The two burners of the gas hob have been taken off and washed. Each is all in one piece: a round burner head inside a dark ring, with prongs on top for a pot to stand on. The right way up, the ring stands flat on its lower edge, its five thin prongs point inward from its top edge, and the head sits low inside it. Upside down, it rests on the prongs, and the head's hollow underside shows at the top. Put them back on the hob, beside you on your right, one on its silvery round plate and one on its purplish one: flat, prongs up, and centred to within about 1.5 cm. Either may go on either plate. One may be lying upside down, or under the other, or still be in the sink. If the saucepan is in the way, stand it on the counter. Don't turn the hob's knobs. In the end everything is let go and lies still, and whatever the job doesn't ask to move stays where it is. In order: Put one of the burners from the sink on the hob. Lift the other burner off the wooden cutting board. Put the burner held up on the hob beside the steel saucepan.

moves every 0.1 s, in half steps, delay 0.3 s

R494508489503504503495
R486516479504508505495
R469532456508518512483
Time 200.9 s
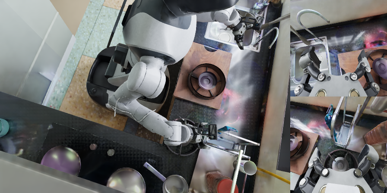C577 R580753260583556498496502400121e467742303 L645749394575558468458504409121e529744438

R454546438513528519485
R434552428514536522472
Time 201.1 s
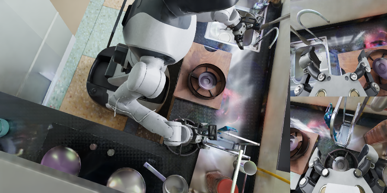C577 R579755258582557497494503400117e467742303 L645749394575558468458504409121e529744438

R424550429513542525479
R415548439513544525470
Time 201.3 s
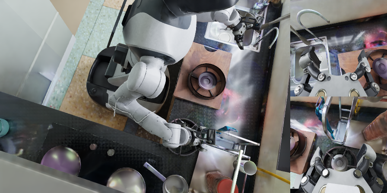C577 R575760252577563492484507402104e467742303 L645749394575558468458504409121e529744438

R412544449513544525479e477488502
R405540466509544524470e465482508
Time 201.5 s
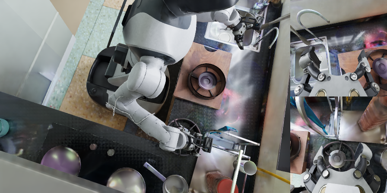C577 R567765245569571484469509406086e467742304 L645749394575558468458504409121e529744438

R403536479505542526479
R414532503503536520485
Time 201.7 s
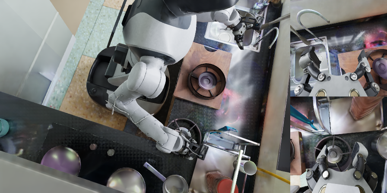C577 R558769240560577477452511413068e465742304 L645749394575558468458504409121e529744438

R428528519498530513494
R451524524499520509500e463476534
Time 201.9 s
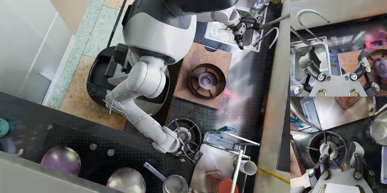C577 R548773237548583470439507421050e463740307 L645749394575558468458504409121e529744438

R470518523502512506500e467476514
R484508510
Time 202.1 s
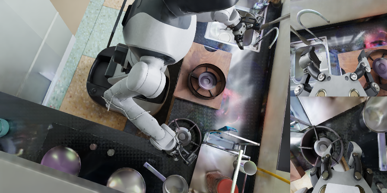C577 R541775237540584464430502429045e460739311 L645749394575558468458504409121e529744438

R495502504
hold
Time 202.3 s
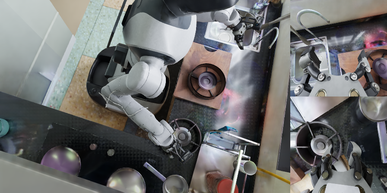C577 R538777240536585463426502433044e457737313 L645749394575558468458504409121e529744438

hold
R500514500
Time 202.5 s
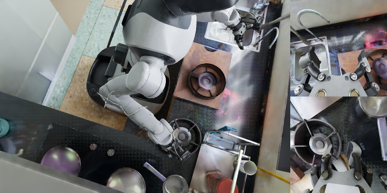C577 R537778240536586462426501433044e456736314 L645749394575558468458504409121e529744438

R500526500
R500546500503500503500
R500560500506500504500e500502489
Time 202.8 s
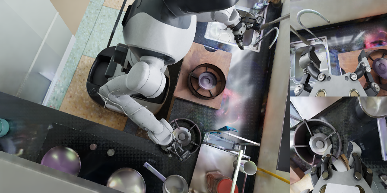C577 R537778240536585462426501433044e456736314 L645749394575558468458504409121e529744438

R502562499e500500494
R500558500
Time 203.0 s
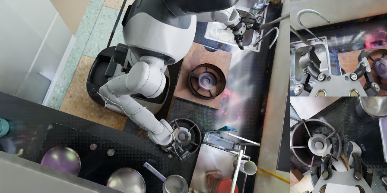C577 R537782240535586462426501433044e457736314 L645749394575558468458504409121e529744438

R501552504500498500494
R502546506502498499494
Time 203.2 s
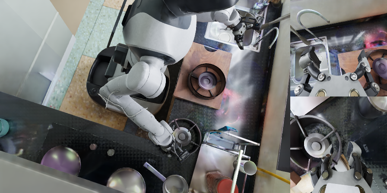C577 R537788239534587464426501433044e457736313 L645749394575558468458504409121e529744438

R499532504
R501520502
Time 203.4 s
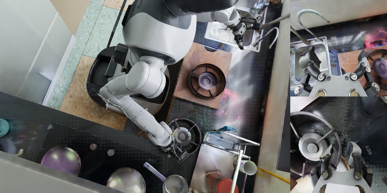C577 R537794239535586463426501433042e457736313 L645749394575558468458504409121e529744438

R503508501500500500461
R503504501500500500461
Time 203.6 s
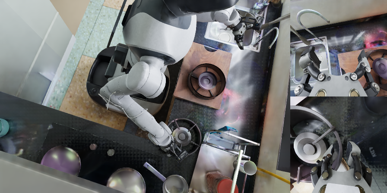C577 R537797240534587464426501432039e457737314 L645749394575558468458504409121e529744438

R503502501500500500475
R501500502500500500491
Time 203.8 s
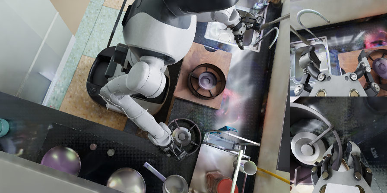C577 R537798240534587464426501432025e457737314 L645749394575558468458504409121e529744438

R501500502500500500491
R501502502500502500491
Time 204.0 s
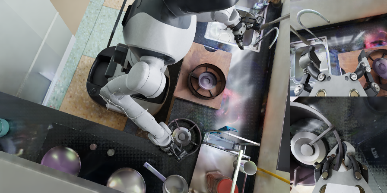C577 R537798240534587464426501432010e457737314 L645749394575558468458504409121e529744438

hold
hold
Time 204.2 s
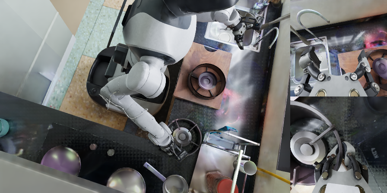C577 R537798240534587464426501432010e458737314 L645749394575558468458504409121e529744438

hold
hold
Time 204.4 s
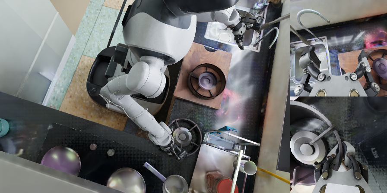C577 R537798240534587464426501433010e458737314 L645749394575558468458504409121e529744438

R496486501503500497491
R492472501506500494491
R478438491509500488491
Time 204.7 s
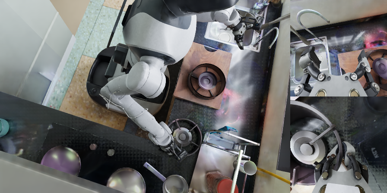C577 R537798240534587464426501433010e458737314 L645749394575558468458504409121e529744438

R465408480512502485491
R441392453505508485491
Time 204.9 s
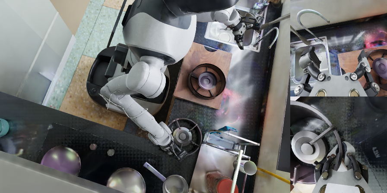C577 R537797241536587467426505433009e457736314 L645749394575558468458504409121e529744438

R428390434500512487490
R409398424497518491490
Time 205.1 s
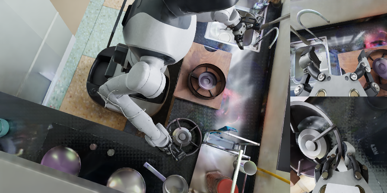C577 R533789241540587473426514434011e455735315 L645749394575558468458504409121e529744438

R405404425495518491490e455458480
R394426428494520494490e448448485
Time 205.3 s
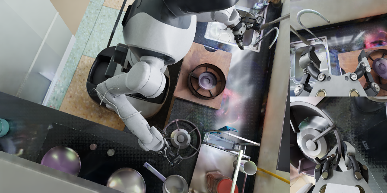C577 R526779236543586473424519438011e452733314 L645749394575558468458504409121e529744438

R381446428495522498490
R370476434499524498490
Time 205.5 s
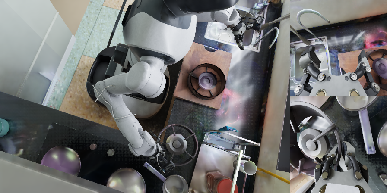C577 R518770229546584470421522443011e448729313 L645749394575558468458504409121e529744438

R371494436499524496490e464454500
R367510443499524496490e460448501
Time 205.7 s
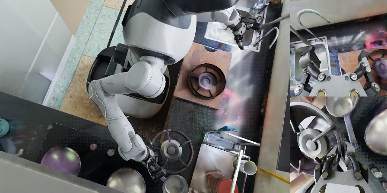C577 R506765222544583466417523449011e445725312 L645749394575558468458504409121e529744438

R362514452501522497490
R363518460501524497490
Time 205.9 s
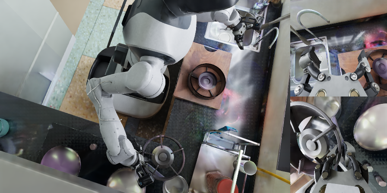C577 R494765216543582463414525456011e442721313 L645749394575558468458504409121e529744438

R365518461499524496490e476460494
R364518470499524498490e469450492
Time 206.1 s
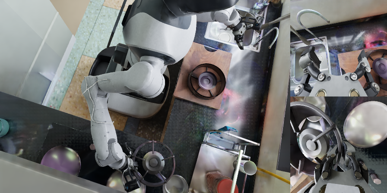C577 R479767212541582461411526463011e439718313 L645749394575558468458504409121e529744438

R356518477503524501490
R361516484503526501490
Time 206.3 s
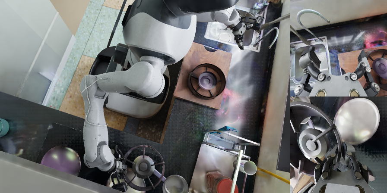C577 R466770208539581457409528471011e437715313 L645749394575558468458504409121e529744438

R362508483498528501490e482462485
R363502491496528501490e478454487
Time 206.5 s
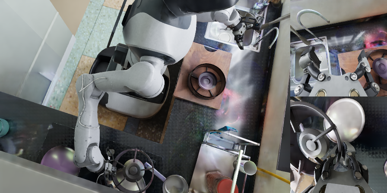C577 R451773207534583456406528480011e435711312 L645749394575558468458504409121e529744438

R358502502502526506490
R359502510502528506490
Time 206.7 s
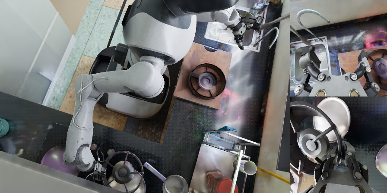C577 R438775206530582452405529490011e433708311 L645749394575558468458504409121e529744438

R363496508499530504490
R364492517498534505490e486460484 L492504490501504504493
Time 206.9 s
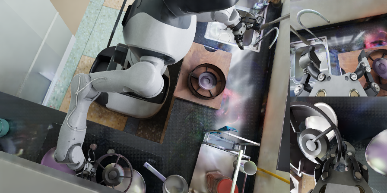C577 R423777207523584451404527500011e432705310 L645749394575558468458504409121e529744438

R363492521498534507490e484456480 L486506479503506508493
R360496537504534511490 L471512453507514513477
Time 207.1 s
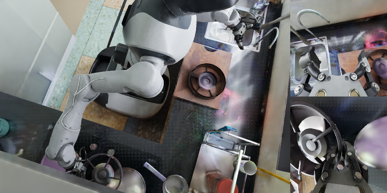C577 R409778209517585450404525510011e431703309 L645749394575558468458504409121e529744438

R366496541503538509490 L455518433510520517480
R372496541501540510490 L439524418512526523463
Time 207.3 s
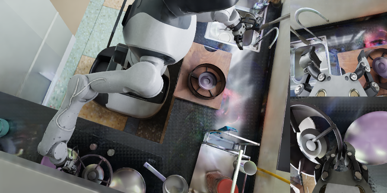C577 R395778212508585447405523523011e430700307 L643750392572561467456504410116e530744438

R373494543500542513490e496480476 L432526412514528527473
R396504548500548511490e496484489 L431534412514528527461e545498490
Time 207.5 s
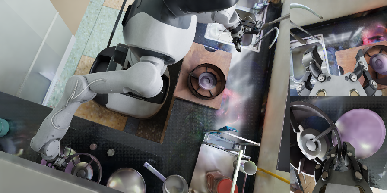C577 R381779218498586450409519536011e430699306 L638753386565567465450504413099e532745437

R413516554503550509490 L431540419514526527473e570488535
R457528541501542504490 L443552442514520522480
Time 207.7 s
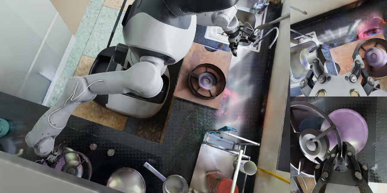C577 R368780223487586451415516551011e430698304 L631756378555575463442503419075e536745435

R488532526498534501490 L459556462516516515492
R506524506497520499490 L470546477510510511500
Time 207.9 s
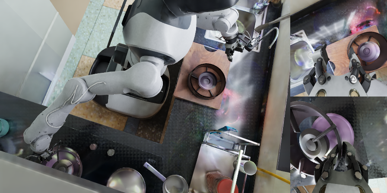C577 R359781229475586456425511566011e430698304 L623760369543582462435499424052e541744436

R504514501497512499490e498492501 L485530488506506506500
R501500496496506501490e495486498 L494514494
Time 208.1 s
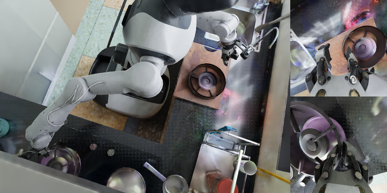C577 R356785233468586461435510576011e430699305 L619766364536586464431498428046e546743440

R496492495 L496504495e510496509
R499488490 L499500498e510496511
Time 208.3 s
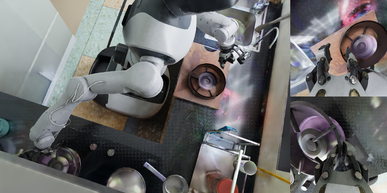C577 R358788234467587462440512579011e430700306 L617769364533588465429499429045e548742441

R499490490
R497490491
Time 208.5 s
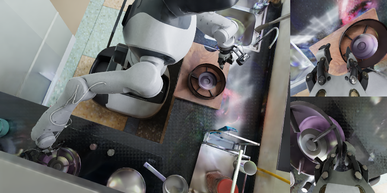C577 R357788234466586463440511579011e430699306 L616770363532588465429498429045e549742441

R497490491
R497492492
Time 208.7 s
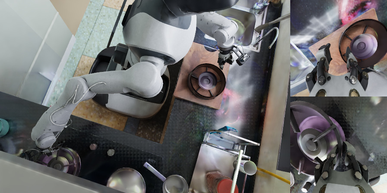C577 R358788234466586463440511579011e430699306 L617770363532588465429498429045e549741442

R500494494
R500496494
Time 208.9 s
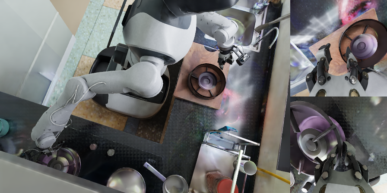C577 R357788234466586463440511579011e430699306 L617770363532588465429498429045e550741442

R501498496
hold
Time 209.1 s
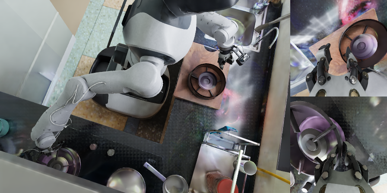C577 R357787234466586462440511579011e430699306 L617770363532588465429498430045e550741442

hold
hold
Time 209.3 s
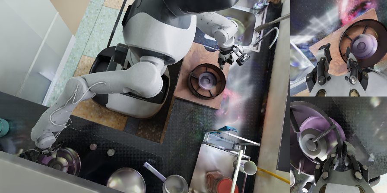C577 R357787233466586462440511579011e430699306 L617770363532588465429498430045e550741442

R499508503501500497490 L496510499502498499500
R499518503501500496490 L492522501501494497500
R501528504 L484544502502490499500
R505534502501500496490 L478562504504486501500e481498519
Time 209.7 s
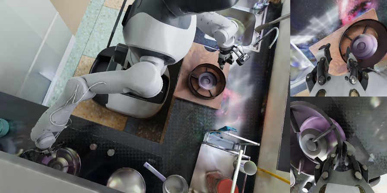C577 R357787233466586462439511579011e430699305 L617770363533588466429499429045e549742442

R505532502 L482566502503492501500e491496522
R503526503 L489562506
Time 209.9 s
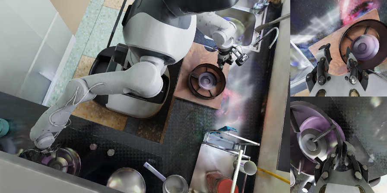C577 R356789233467586461440512579011e430700304 L616774363536588467432500426045e547742443

R503520501 L494552506503500501494
R503516503 L492548503503500501494
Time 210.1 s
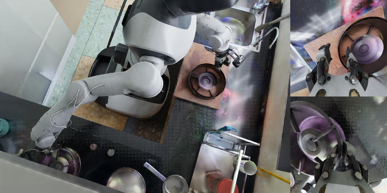C577 R357792234468587461440513579011e431702302 L614780363537588469435500424045e546742444

R505512502 L496532501501500502495
R505510502 L494522502
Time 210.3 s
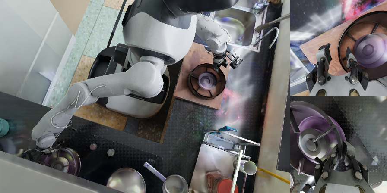C577 R356793233468586461440514579010e432703301 L614785364536588470435501424043e545741446

R503508503 L497508499500500500460
R504506505 L498504501500500500461e506498506
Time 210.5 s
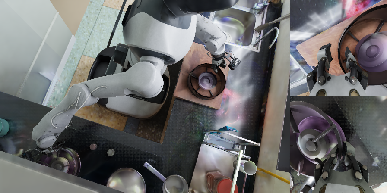C577 R356794233468586461440514579010e432703300 L614789364536588470435501424040e544742446

R504506505 L497502499500500500474e506496506
R502506506 L501500502500500500489
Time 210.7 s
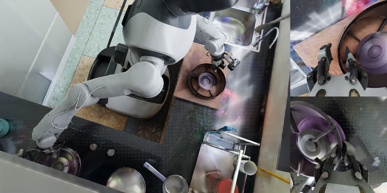C577 R356794233468586461440514579010e432703300 L614790364536588470435501424026e544741446

R500504506 L500500500500500500489
R501504504 L500500500500500500489
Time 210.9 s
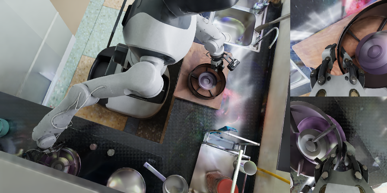C577 R357794233469587461440514579010e432703300 L613790364536588470435501424012e544741446

R501504502
hold
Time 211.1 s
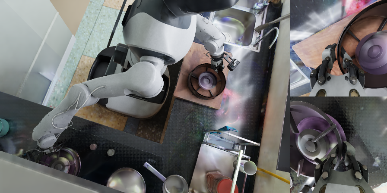C577 R357794233468587461440513579010e432703300 L613790364536588470435501424012e544741447

hold
hold
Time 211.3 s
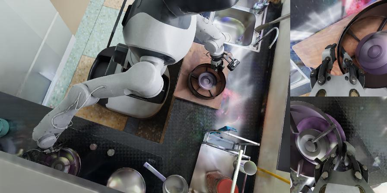C577 R357794233468587461440513579010e432703300 L613790364536588470435501424012e544741447

hold
R502500499500500500531 L500490500
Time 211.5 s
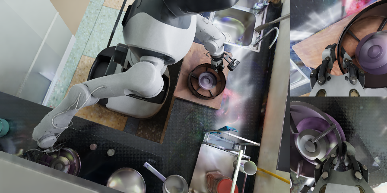C577 R357795234468587462440513579010e432704300 L613790364536588470435501424012e544741447

R502500499500500500531 L500480500
R500500500500500500524 L500450494498502501490
R497500503500500500507 L503424484494502500490
R499486503 L500412453479508501490
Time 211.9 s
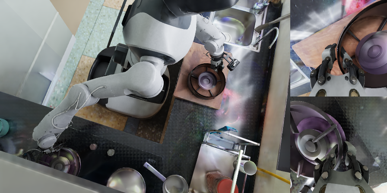C577 R357795233469587461440513579033e432704300 L613790364535589471435501424012e545741447

R502472499 L493412428468512505490e531496493
R498438501 L487418416463514509490e532496489
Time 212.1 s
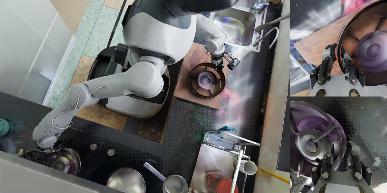C577 R357794234468587461440513579039e432703301 L612784364533589470434500425012e546741446

R497414503 L489422417463516509490
R515406476492490507500e482436551 L486426414462516512490
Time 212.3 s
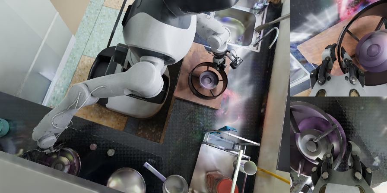C577 R357792233469587461439513578039e431701302 L610776357529587459431489428012e549741445

R537414449484480514500e489446553 L487428411461516510490
R568436429476470515500 L487430409461516510490e523500470
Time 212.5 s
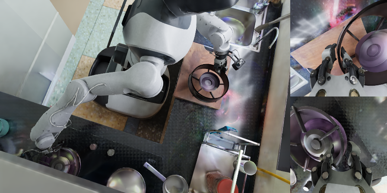C577 R358784233469587462440513579039e429697306 L608769349522582447427478435012e551741443

R588452420471464515500 L484434408460516512490e525498470
R605462424473462508500 L485438410460516512490
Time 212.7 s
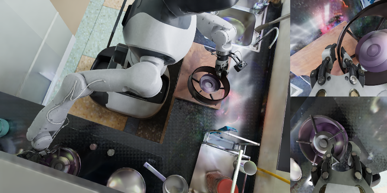C577 R361775227468583454434515574039e428692311 L606763340516575436425467443012e552741440

R614466434475462502500 L480442409460516514490
R620470451480464497500 L486450424466514512490
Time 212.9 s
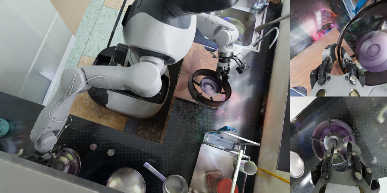C577 R370770219470575442424518563039e428690315 L605757331508566425424456453012e554741437

R628474465483464489500 L490456436471510508490
R630480483489464481500 L495468457480506505490
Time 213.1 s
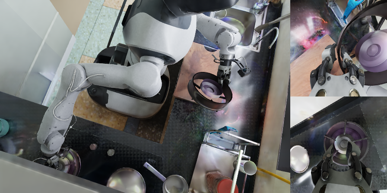C577 R381766211478569432416522549039e428690318 L602752322500556417423446464012e555741433

R630484496492466477500e508510527 L496474470487504505490
R630488513499470473500e508510529 L498480484492502501490
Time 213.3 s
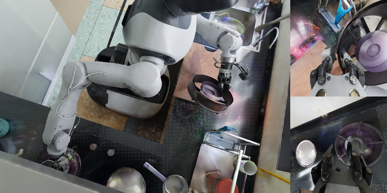C577 R395764207490566425411528536039e429690321 L601749315495548412424441473012e555742429

R633490523504472469500 L501482491494500500490
R630490532507472466500 L500484494
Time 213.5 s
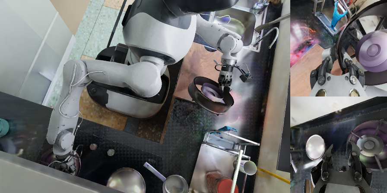C577 R408762207505564423410535524039e429691323 L600748313493545411424439476012e555742427

R630490538509474465500 L500484494
R625494547514476463500 L501486496
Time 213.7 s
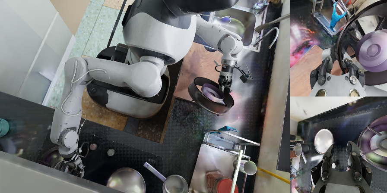C577 R422761209520564426412545515039e430691326 L600748312492544410424439477012e555742426

R626496555516474460500 L501486496
R621494559518474460500e506516511 L501488496
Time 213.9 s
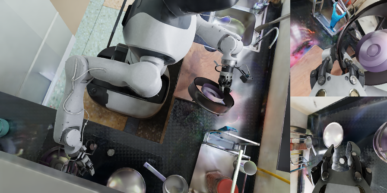C577 R436760213535562430418556509039e430691327 L600748312492544410424439477012e555742426

R621492561519476459500 L501490497
R621488561519476459500 L501494497
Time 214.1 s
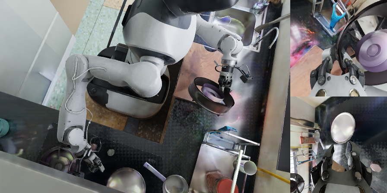C577 R449759218551560438426567505039e431692328 L600747312492543410425438477012e555742426

R619490566521476458500
R619488566521476458500
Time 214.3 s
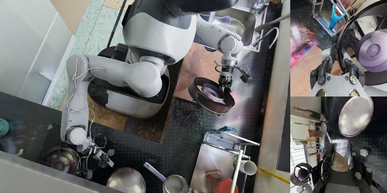C577 R462758224565555447437577504039e431693329 L600746312492542410425438478012e555742426

R620486568521476458500
R620480568523474458500e512544498
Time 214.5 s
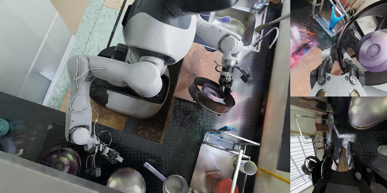C577 R474757231577548458449586505039e431695329 L600746312492542410425438478012e555742426

R620476568525474457500e514546493
R620470563523476456500
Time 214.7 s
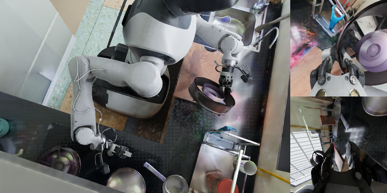C577 R486755238586539468461592508039e432698329 L600746312492542410425438478012e556742426

R618470568523474456500
R618464568523474456500
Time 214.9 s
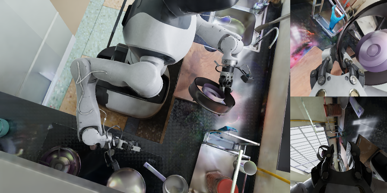C577 R497753245594528479475596514039e433701328 L600746312492542410425438478012e556742426

R617460567523474456500
R616454565521474457500e516544467
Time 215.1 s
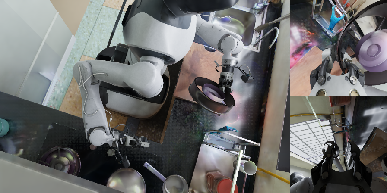C577 R509750252598514490488597521039e435706327 L600746312492542410425438478012e556742426

R615450565521474457500e518546462
R612444564521472457500
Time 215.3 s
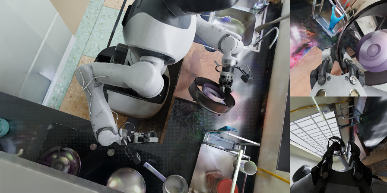C577 R520746259600499499501596528039e436710325 L600746312492542410425438478012e556742426

R613438560521474457500
R608432553519476457500
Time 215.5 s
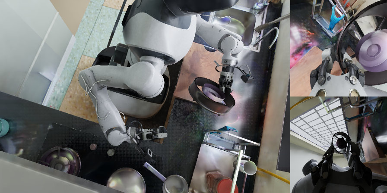C577 R532741265598484507513592536039e438715322 L600746312492542410425438478012e556742426

R605428550518476460500
R589436541513480466500e550554457
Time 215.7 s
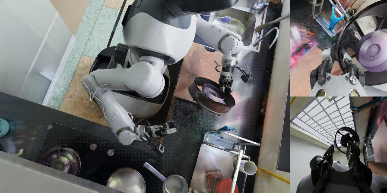C577 R543735271594468514522587544039e442721318 L600746312492542410425438478012e556742426

R572446534511482471500e547544460
R547466524506488481500
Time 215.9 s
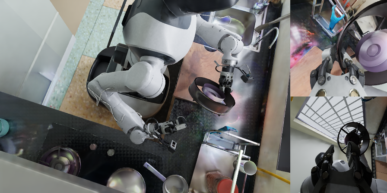C577 R553728276587455519530580552039e447728315 L600746312492542410425438478012e556742426

R531478515504492488500
R515490505502496495500
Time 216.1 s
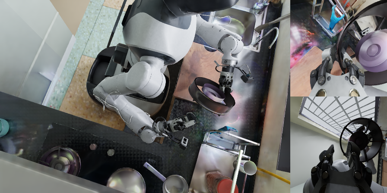C577 R560723280581445522535574557039e452733312 L600746312492542410425438478012e556742426

R505496502
hold
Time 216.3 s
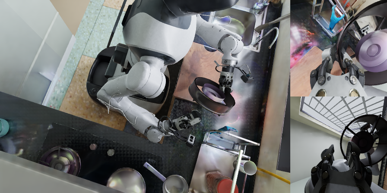C577 R564721281577441523537572559039e455735310 L600746312492542410425438478012e556742426

hold
R513492506501498497500
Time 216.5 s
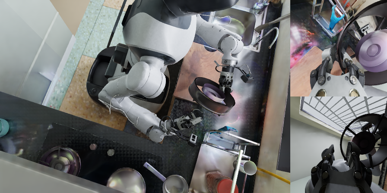C577 R564720281577441524537571560039e455735310 L600746312492542410425438478012e556742426

R524484513503496497500
R530466525501496496500
R532454535501496496500
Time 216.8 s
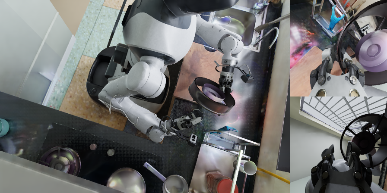C577 R565720281577440524537571560039e456736310 L600746312492542410425438478012e556742426

R526452537
R521458535
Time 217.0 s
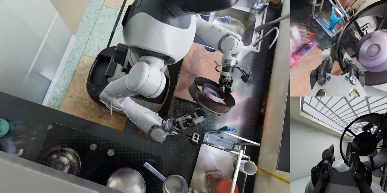C577 R568717284576440524536570561039e457737310 L600746312492542410425438478012e556742426

R513470525
R506482517
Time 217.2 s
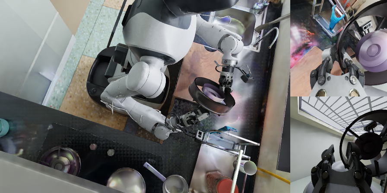C577 R571712287575439525536570562039e458737310 L600746312492542410425438478012e556742426

R503492508500500500460
R501498504500500500460
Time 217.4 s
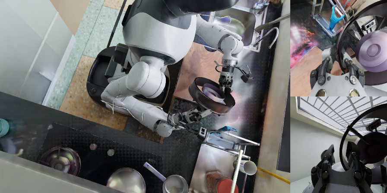C577 R573709290575438525537570562039e458737311 L600746312492542410425438478012e556742426

R500500500500500500474
R499498496500502500487 L501504504
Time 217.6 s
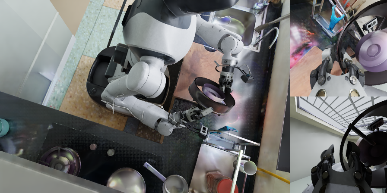C577 R573708291575438525537570562026e458737312 L600746312492542410425438478012e556742426

R499498496500502500487 L501504504
R499498496500502500487 L501502504
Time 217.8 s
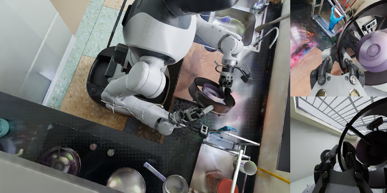C577 R573708292575439526536570562014e458737312 L600746311492541409424438478012e556742426

R499498496 L501502504
L501502502
R499498496 L501504502
L501502502
hold
L501504502
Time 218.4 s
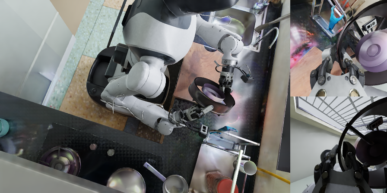C577 R573708292575439526536570562014e458737312 L600745311492541409424438478012e556742426

L501504502
L501504502
L501504502502500499533
L501504502502500499533
R499498498499500498488 L501504502502500499526
R499496504501498497488 L501504502500500500508
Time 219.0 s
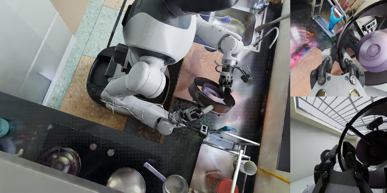C577 R573708291575439525536570562013e458737312 L600745311492541409424438478017e556742426

R501496502501498497488
hold
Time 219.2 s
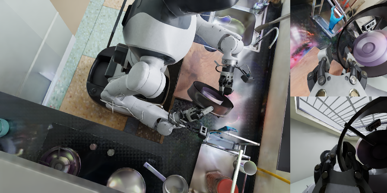C577 R573709291576439525536570561013e458737312 L600745311492541409424438478042e556742426

L498504501
hold
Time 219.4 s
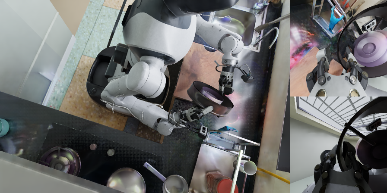C577 R573709291575439525536570562013e458737312 L600745311493541409424439478043e556742426

hold
L505492507
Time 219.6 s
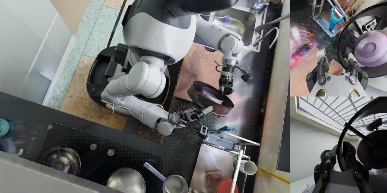C577 R573708291575439525537570562013e458737312 L600745311493541409424438478043e556742426

L510482516
R495510493 L521458535
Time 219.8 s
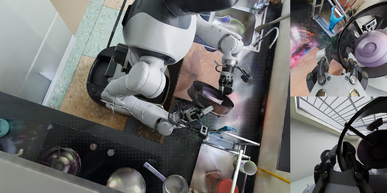C577 R573708291575438525537570562013e458737312 L600745312493541409424438478043e556742426

R488520485 L528442549
R462504475491506499490 L529438564
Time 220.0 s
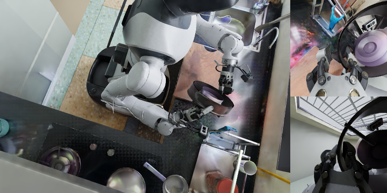C577 R573708291575438525537570562013e458737312 L601745313492542409425438478043e556741427

R437482472482510498490 L525442570
R417446470470514498490 L520452561e528482554
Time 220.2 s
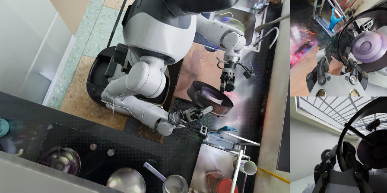C577 R572710290574438526536569563013e458737311 L603739318492542409425438478043e558741429

R410418468461516499490 L516462552e530478555
R415426439451518507490 L511478536
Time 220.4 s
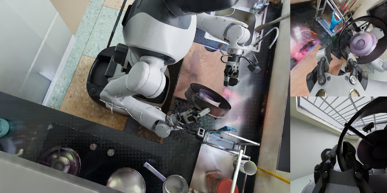C577 R566708287574438527539572557013e454734312 L605734325492542409425438478043e560740433

R424452412448518514490 L507484521
R440482385447520519490 L503490508
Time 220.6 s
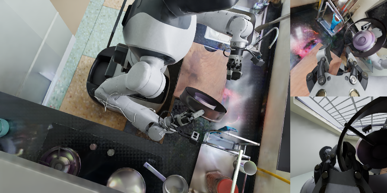C577 R557700284575441530543578545013e449730311 L607730330492541409425438478043e562738438

R452500373449520523490 L501494502e518484526
R462520365450518526490 L498496501e521482529
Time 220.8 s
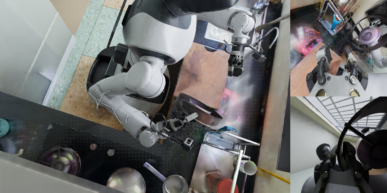C577 R549694275579450535542586528013e444725308 L608729333492542409425438478043e563737440

R468532363451518528490
R474544363453518529490e492440405
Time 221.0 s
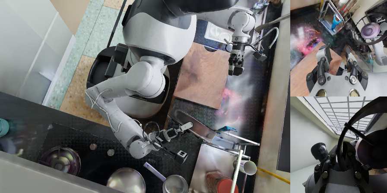C577 R544695263585463538537593509013e443722300 L608728333493541409425438478043e564736442

R478548366454516531490e493430409 L499496498
R480562371456514537490 Le514488514
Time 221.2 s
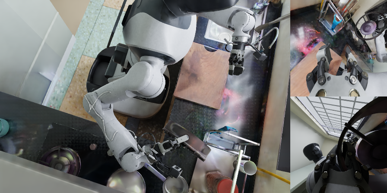C577 R540698250590479539527596491013e442718291 L608728333493542409424438478043e565735444

R479564376455514535490 Le514488516
R475568383457512534490
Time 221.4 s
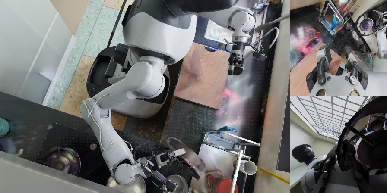C577 R538704237593495536515595474013e442713283 L608728333492541409424438478043e565735444

R473570389457512534490e507434447
R468574399458510536490e500432458
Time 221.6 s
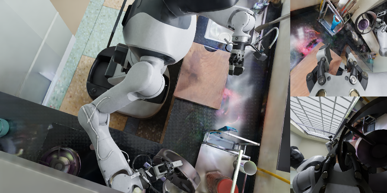C577 R536712225594513531502591458013e443708275 L608728333493541409424439478043e566734445

R461582410459508540490
R455584422458508538490
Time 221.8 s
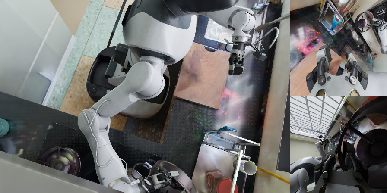C577 R533720214593528524490583445012e444703270 L608728333493541409424439478043e566734446

R452580432458506536490 Le508490512
R440584449458504536490e488484508 Le508490512
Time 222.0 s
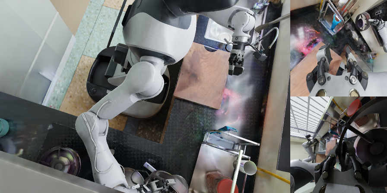C577 R529729205588545517476571434012e444698267 L608728333492541409424438478043e566734446

R433586460460502538490e482492521
R416590483463500539490
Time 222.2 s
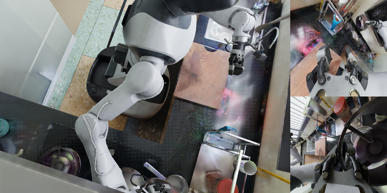C577 R524738198581559507466556424012e444697266 L608728333492541409424438478043e567733447

R406588497460500538490
R400586518466498535490
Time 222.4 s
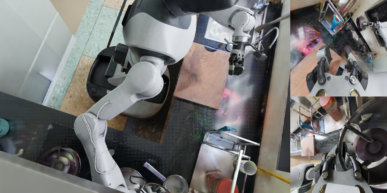C577 R517748194572570497459538417012e442696268 L608728333493541409424439478043e567733447

R396584535469498532490
R403584545473496526490
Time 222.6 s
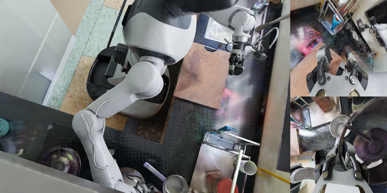C577 R508758194561578487456519413012e440697273 L608728333493541409424439478043e567733447

R413586552480496522490
R438580541488498515490
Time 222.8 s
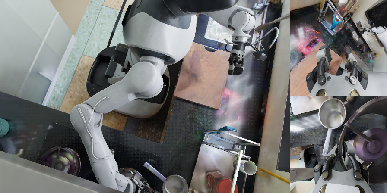C577 R498767197551583478456503410013e436699281 L608728333492541409424438478043e567733447

R459574529493500509490
R481550511e500508513
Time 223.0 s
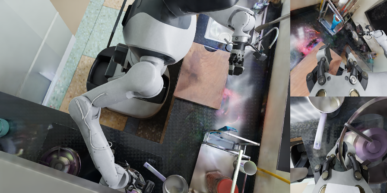C577 R489776202544586473458493410013e434702289 L608728333492541409424438478043e567732447

R488532502e501500502
R492512494
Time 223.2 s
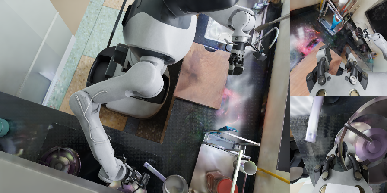C577 R485784206541586471459489409013e433704293 L608728333492541409424438478043e567732447

R493500492
R497494491
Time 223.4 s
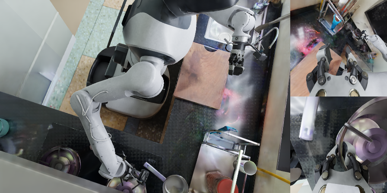C577 R484788207542586471459490409013e434705294 L608728333492541409424438478043e567732447

R497494491
R496494489
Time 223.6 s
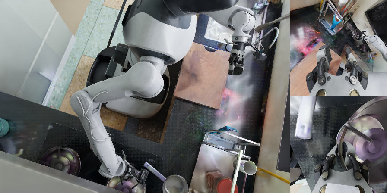C577 R484789207541587472459490409013e434705294 L608728333492541409424438478043e567732447

R494494489
R495494493
R496496495
R497498497
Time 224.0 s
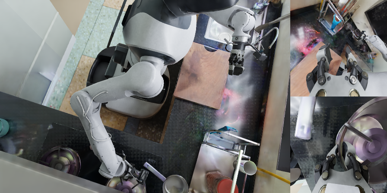C577 R484788207541586471459489410013e434705294 L608728333492541409424438478043e567732447

hold
hold
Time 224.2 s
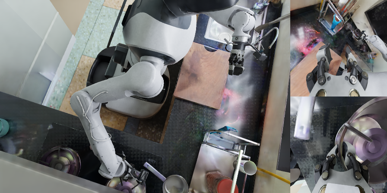C577 R484788206541586470459489410013e434705294 L608728333492541409424438478043e567732447

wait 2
R500506506505500496490
R500514513508500493490
R501524515510500492490
R503530516510500492490
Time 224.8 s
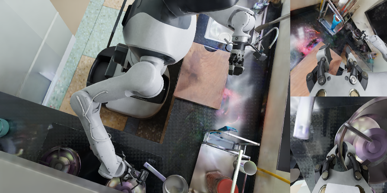C577 R483788207542586471458490410013e434705294 L608728333492541409424438478043e567732447

R503528509505500496490
R504524505e502494487
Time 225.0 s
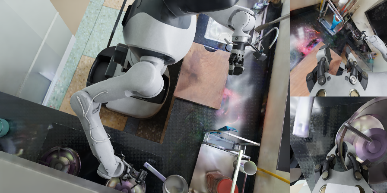C577 R483790208544586474458494410013e434705293 L608728333492541409424438478043e567732447

R508516504e499488485
R502512506
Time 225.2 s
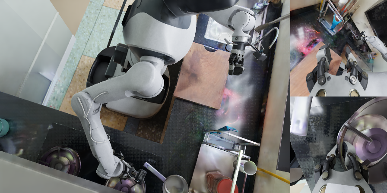C577 R483793209545586475458496410013e434706293 L608728333492541409424438478043e567732447

R500508506
R500506506
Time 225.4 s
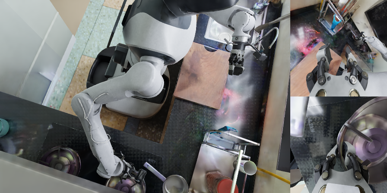C577 R483794208545585474457496410013e434705292 L608728333492541409424438478043e567732447

R502506506
R502506506
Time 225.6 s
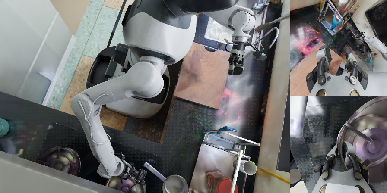C577 R483794208545585474458496410013e434705291 L608728333492541409424438478043e567732447

R500504506
R499504504
R501502504
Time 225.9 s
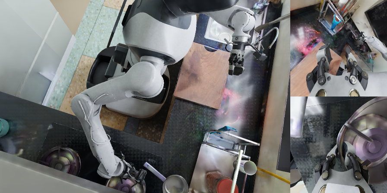C577 R483795208545586475458496410013e434705291 L608728333492541409424438478043e567732447

hold
hold
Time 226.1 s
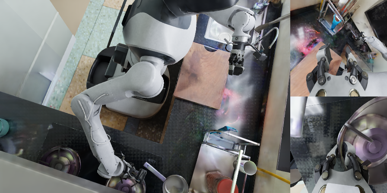C577 R483795208545586475458496409012e434705291 L608728333492541409424438478043e567732447

hold
R500500500500500500528
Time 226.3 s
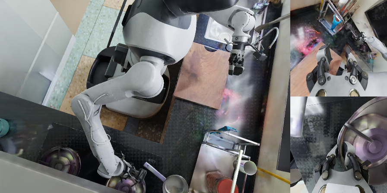C577 R483795209545586475458496409012e434705291 L608728333492541409424438478043e567732447

R500500500500500500528
R500500500500500500522
R500500500500500500506
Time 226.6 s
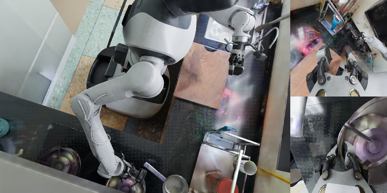C577 R483795209545586475458496409017e434705291 L608728333492541409424438478043e567732447

hold
hold
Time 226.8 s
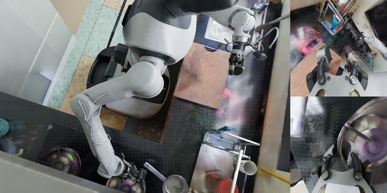C577 R484795209545586475458496409038e434705291 L608728333492541409424438478043e567732447

hold
hold
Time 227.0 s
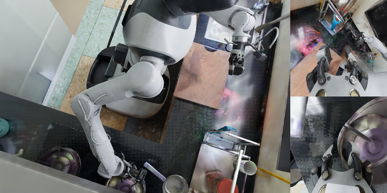C577 R484795209545586475458496409039e434705291 L608728333492541409424438478043e567732447

hold
R500488500
R500476500
R496448499
R494426500
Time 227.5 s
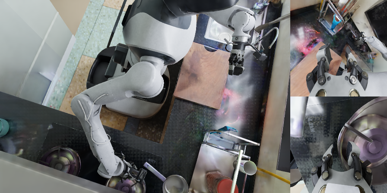C577 R484794209546585475458497409039e434705291 L608728333492541409424438478043e567732447

R497414516500500500505
R501414534
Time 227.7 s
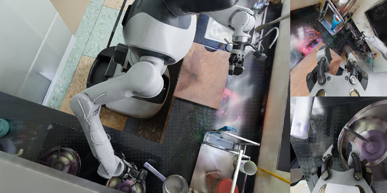C577 R484790209546585476458497409039e433702292 L608728333492541409424438478043e567732447

R503426563
R505438585
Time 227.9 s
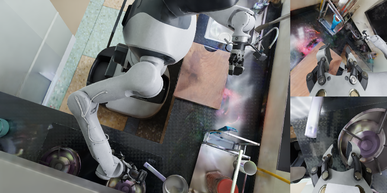C577 R485781210547585476458498409041e431698294 L608728333492541409424438478043e567732447

R504452583e492492592
R503460567e502508582
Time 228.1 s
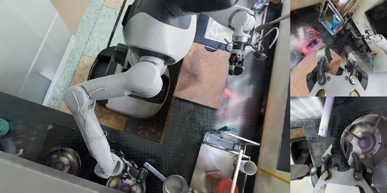C577 R486773215547585476458497409043e429693300 L608728333492541409424438478043e567732447

R507470542
R503482527
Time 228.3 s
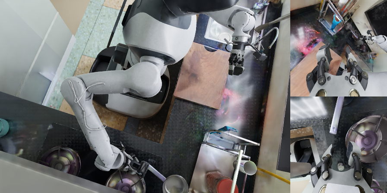C577 R486768225545586477458497409043e428691308 L608728333492541409424438478043e567732447

R498492511
R497498503e504510511
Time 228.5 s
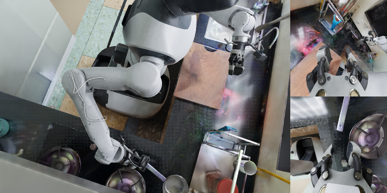C577 R487765229546585476458497409043e428691314 L608728333492541409424438478043e567732447

Re503512508
hold
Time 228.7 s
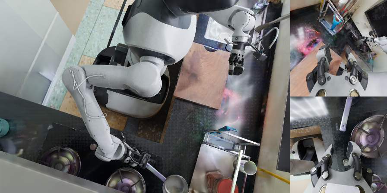C577 R488764231546585476458497409043e428691316 L608728333492541409424438478043e567732447

hold
hold
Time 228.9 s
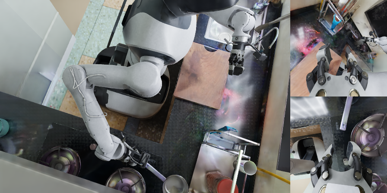C577 R487764231546585476458497409043e428692316 L608728333492541409424438478043e567732447

hold
hold
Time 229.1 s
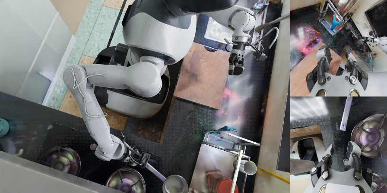C577 R487764231546585476458497409043e428692316 L608728333492541409424438478043e567732447

hold
hold
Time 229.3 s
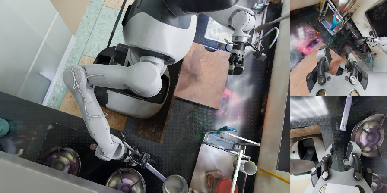C577 R487764231546585476458497409043e428692316 L608728333492541409424438478043e567732447

hold
hold
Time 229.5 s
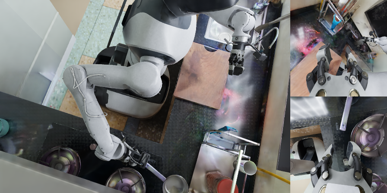C577 R487764231546585476458497409043e428692316 L608728333492541409424438478043e567732447

hold
hold
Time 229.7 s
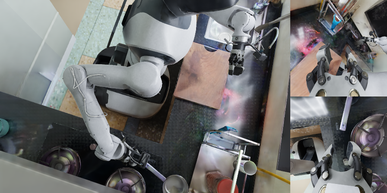C577 R487764231546585476458497409043e428692316 L608728333492541409424438478043e567732447

hold
hold
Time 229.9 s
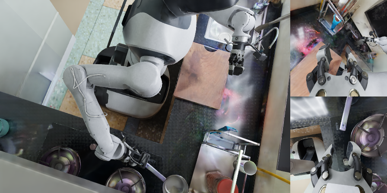C577 R487764231546585476458497409043e428692316 L608728333492541409424438478043e567732447

done
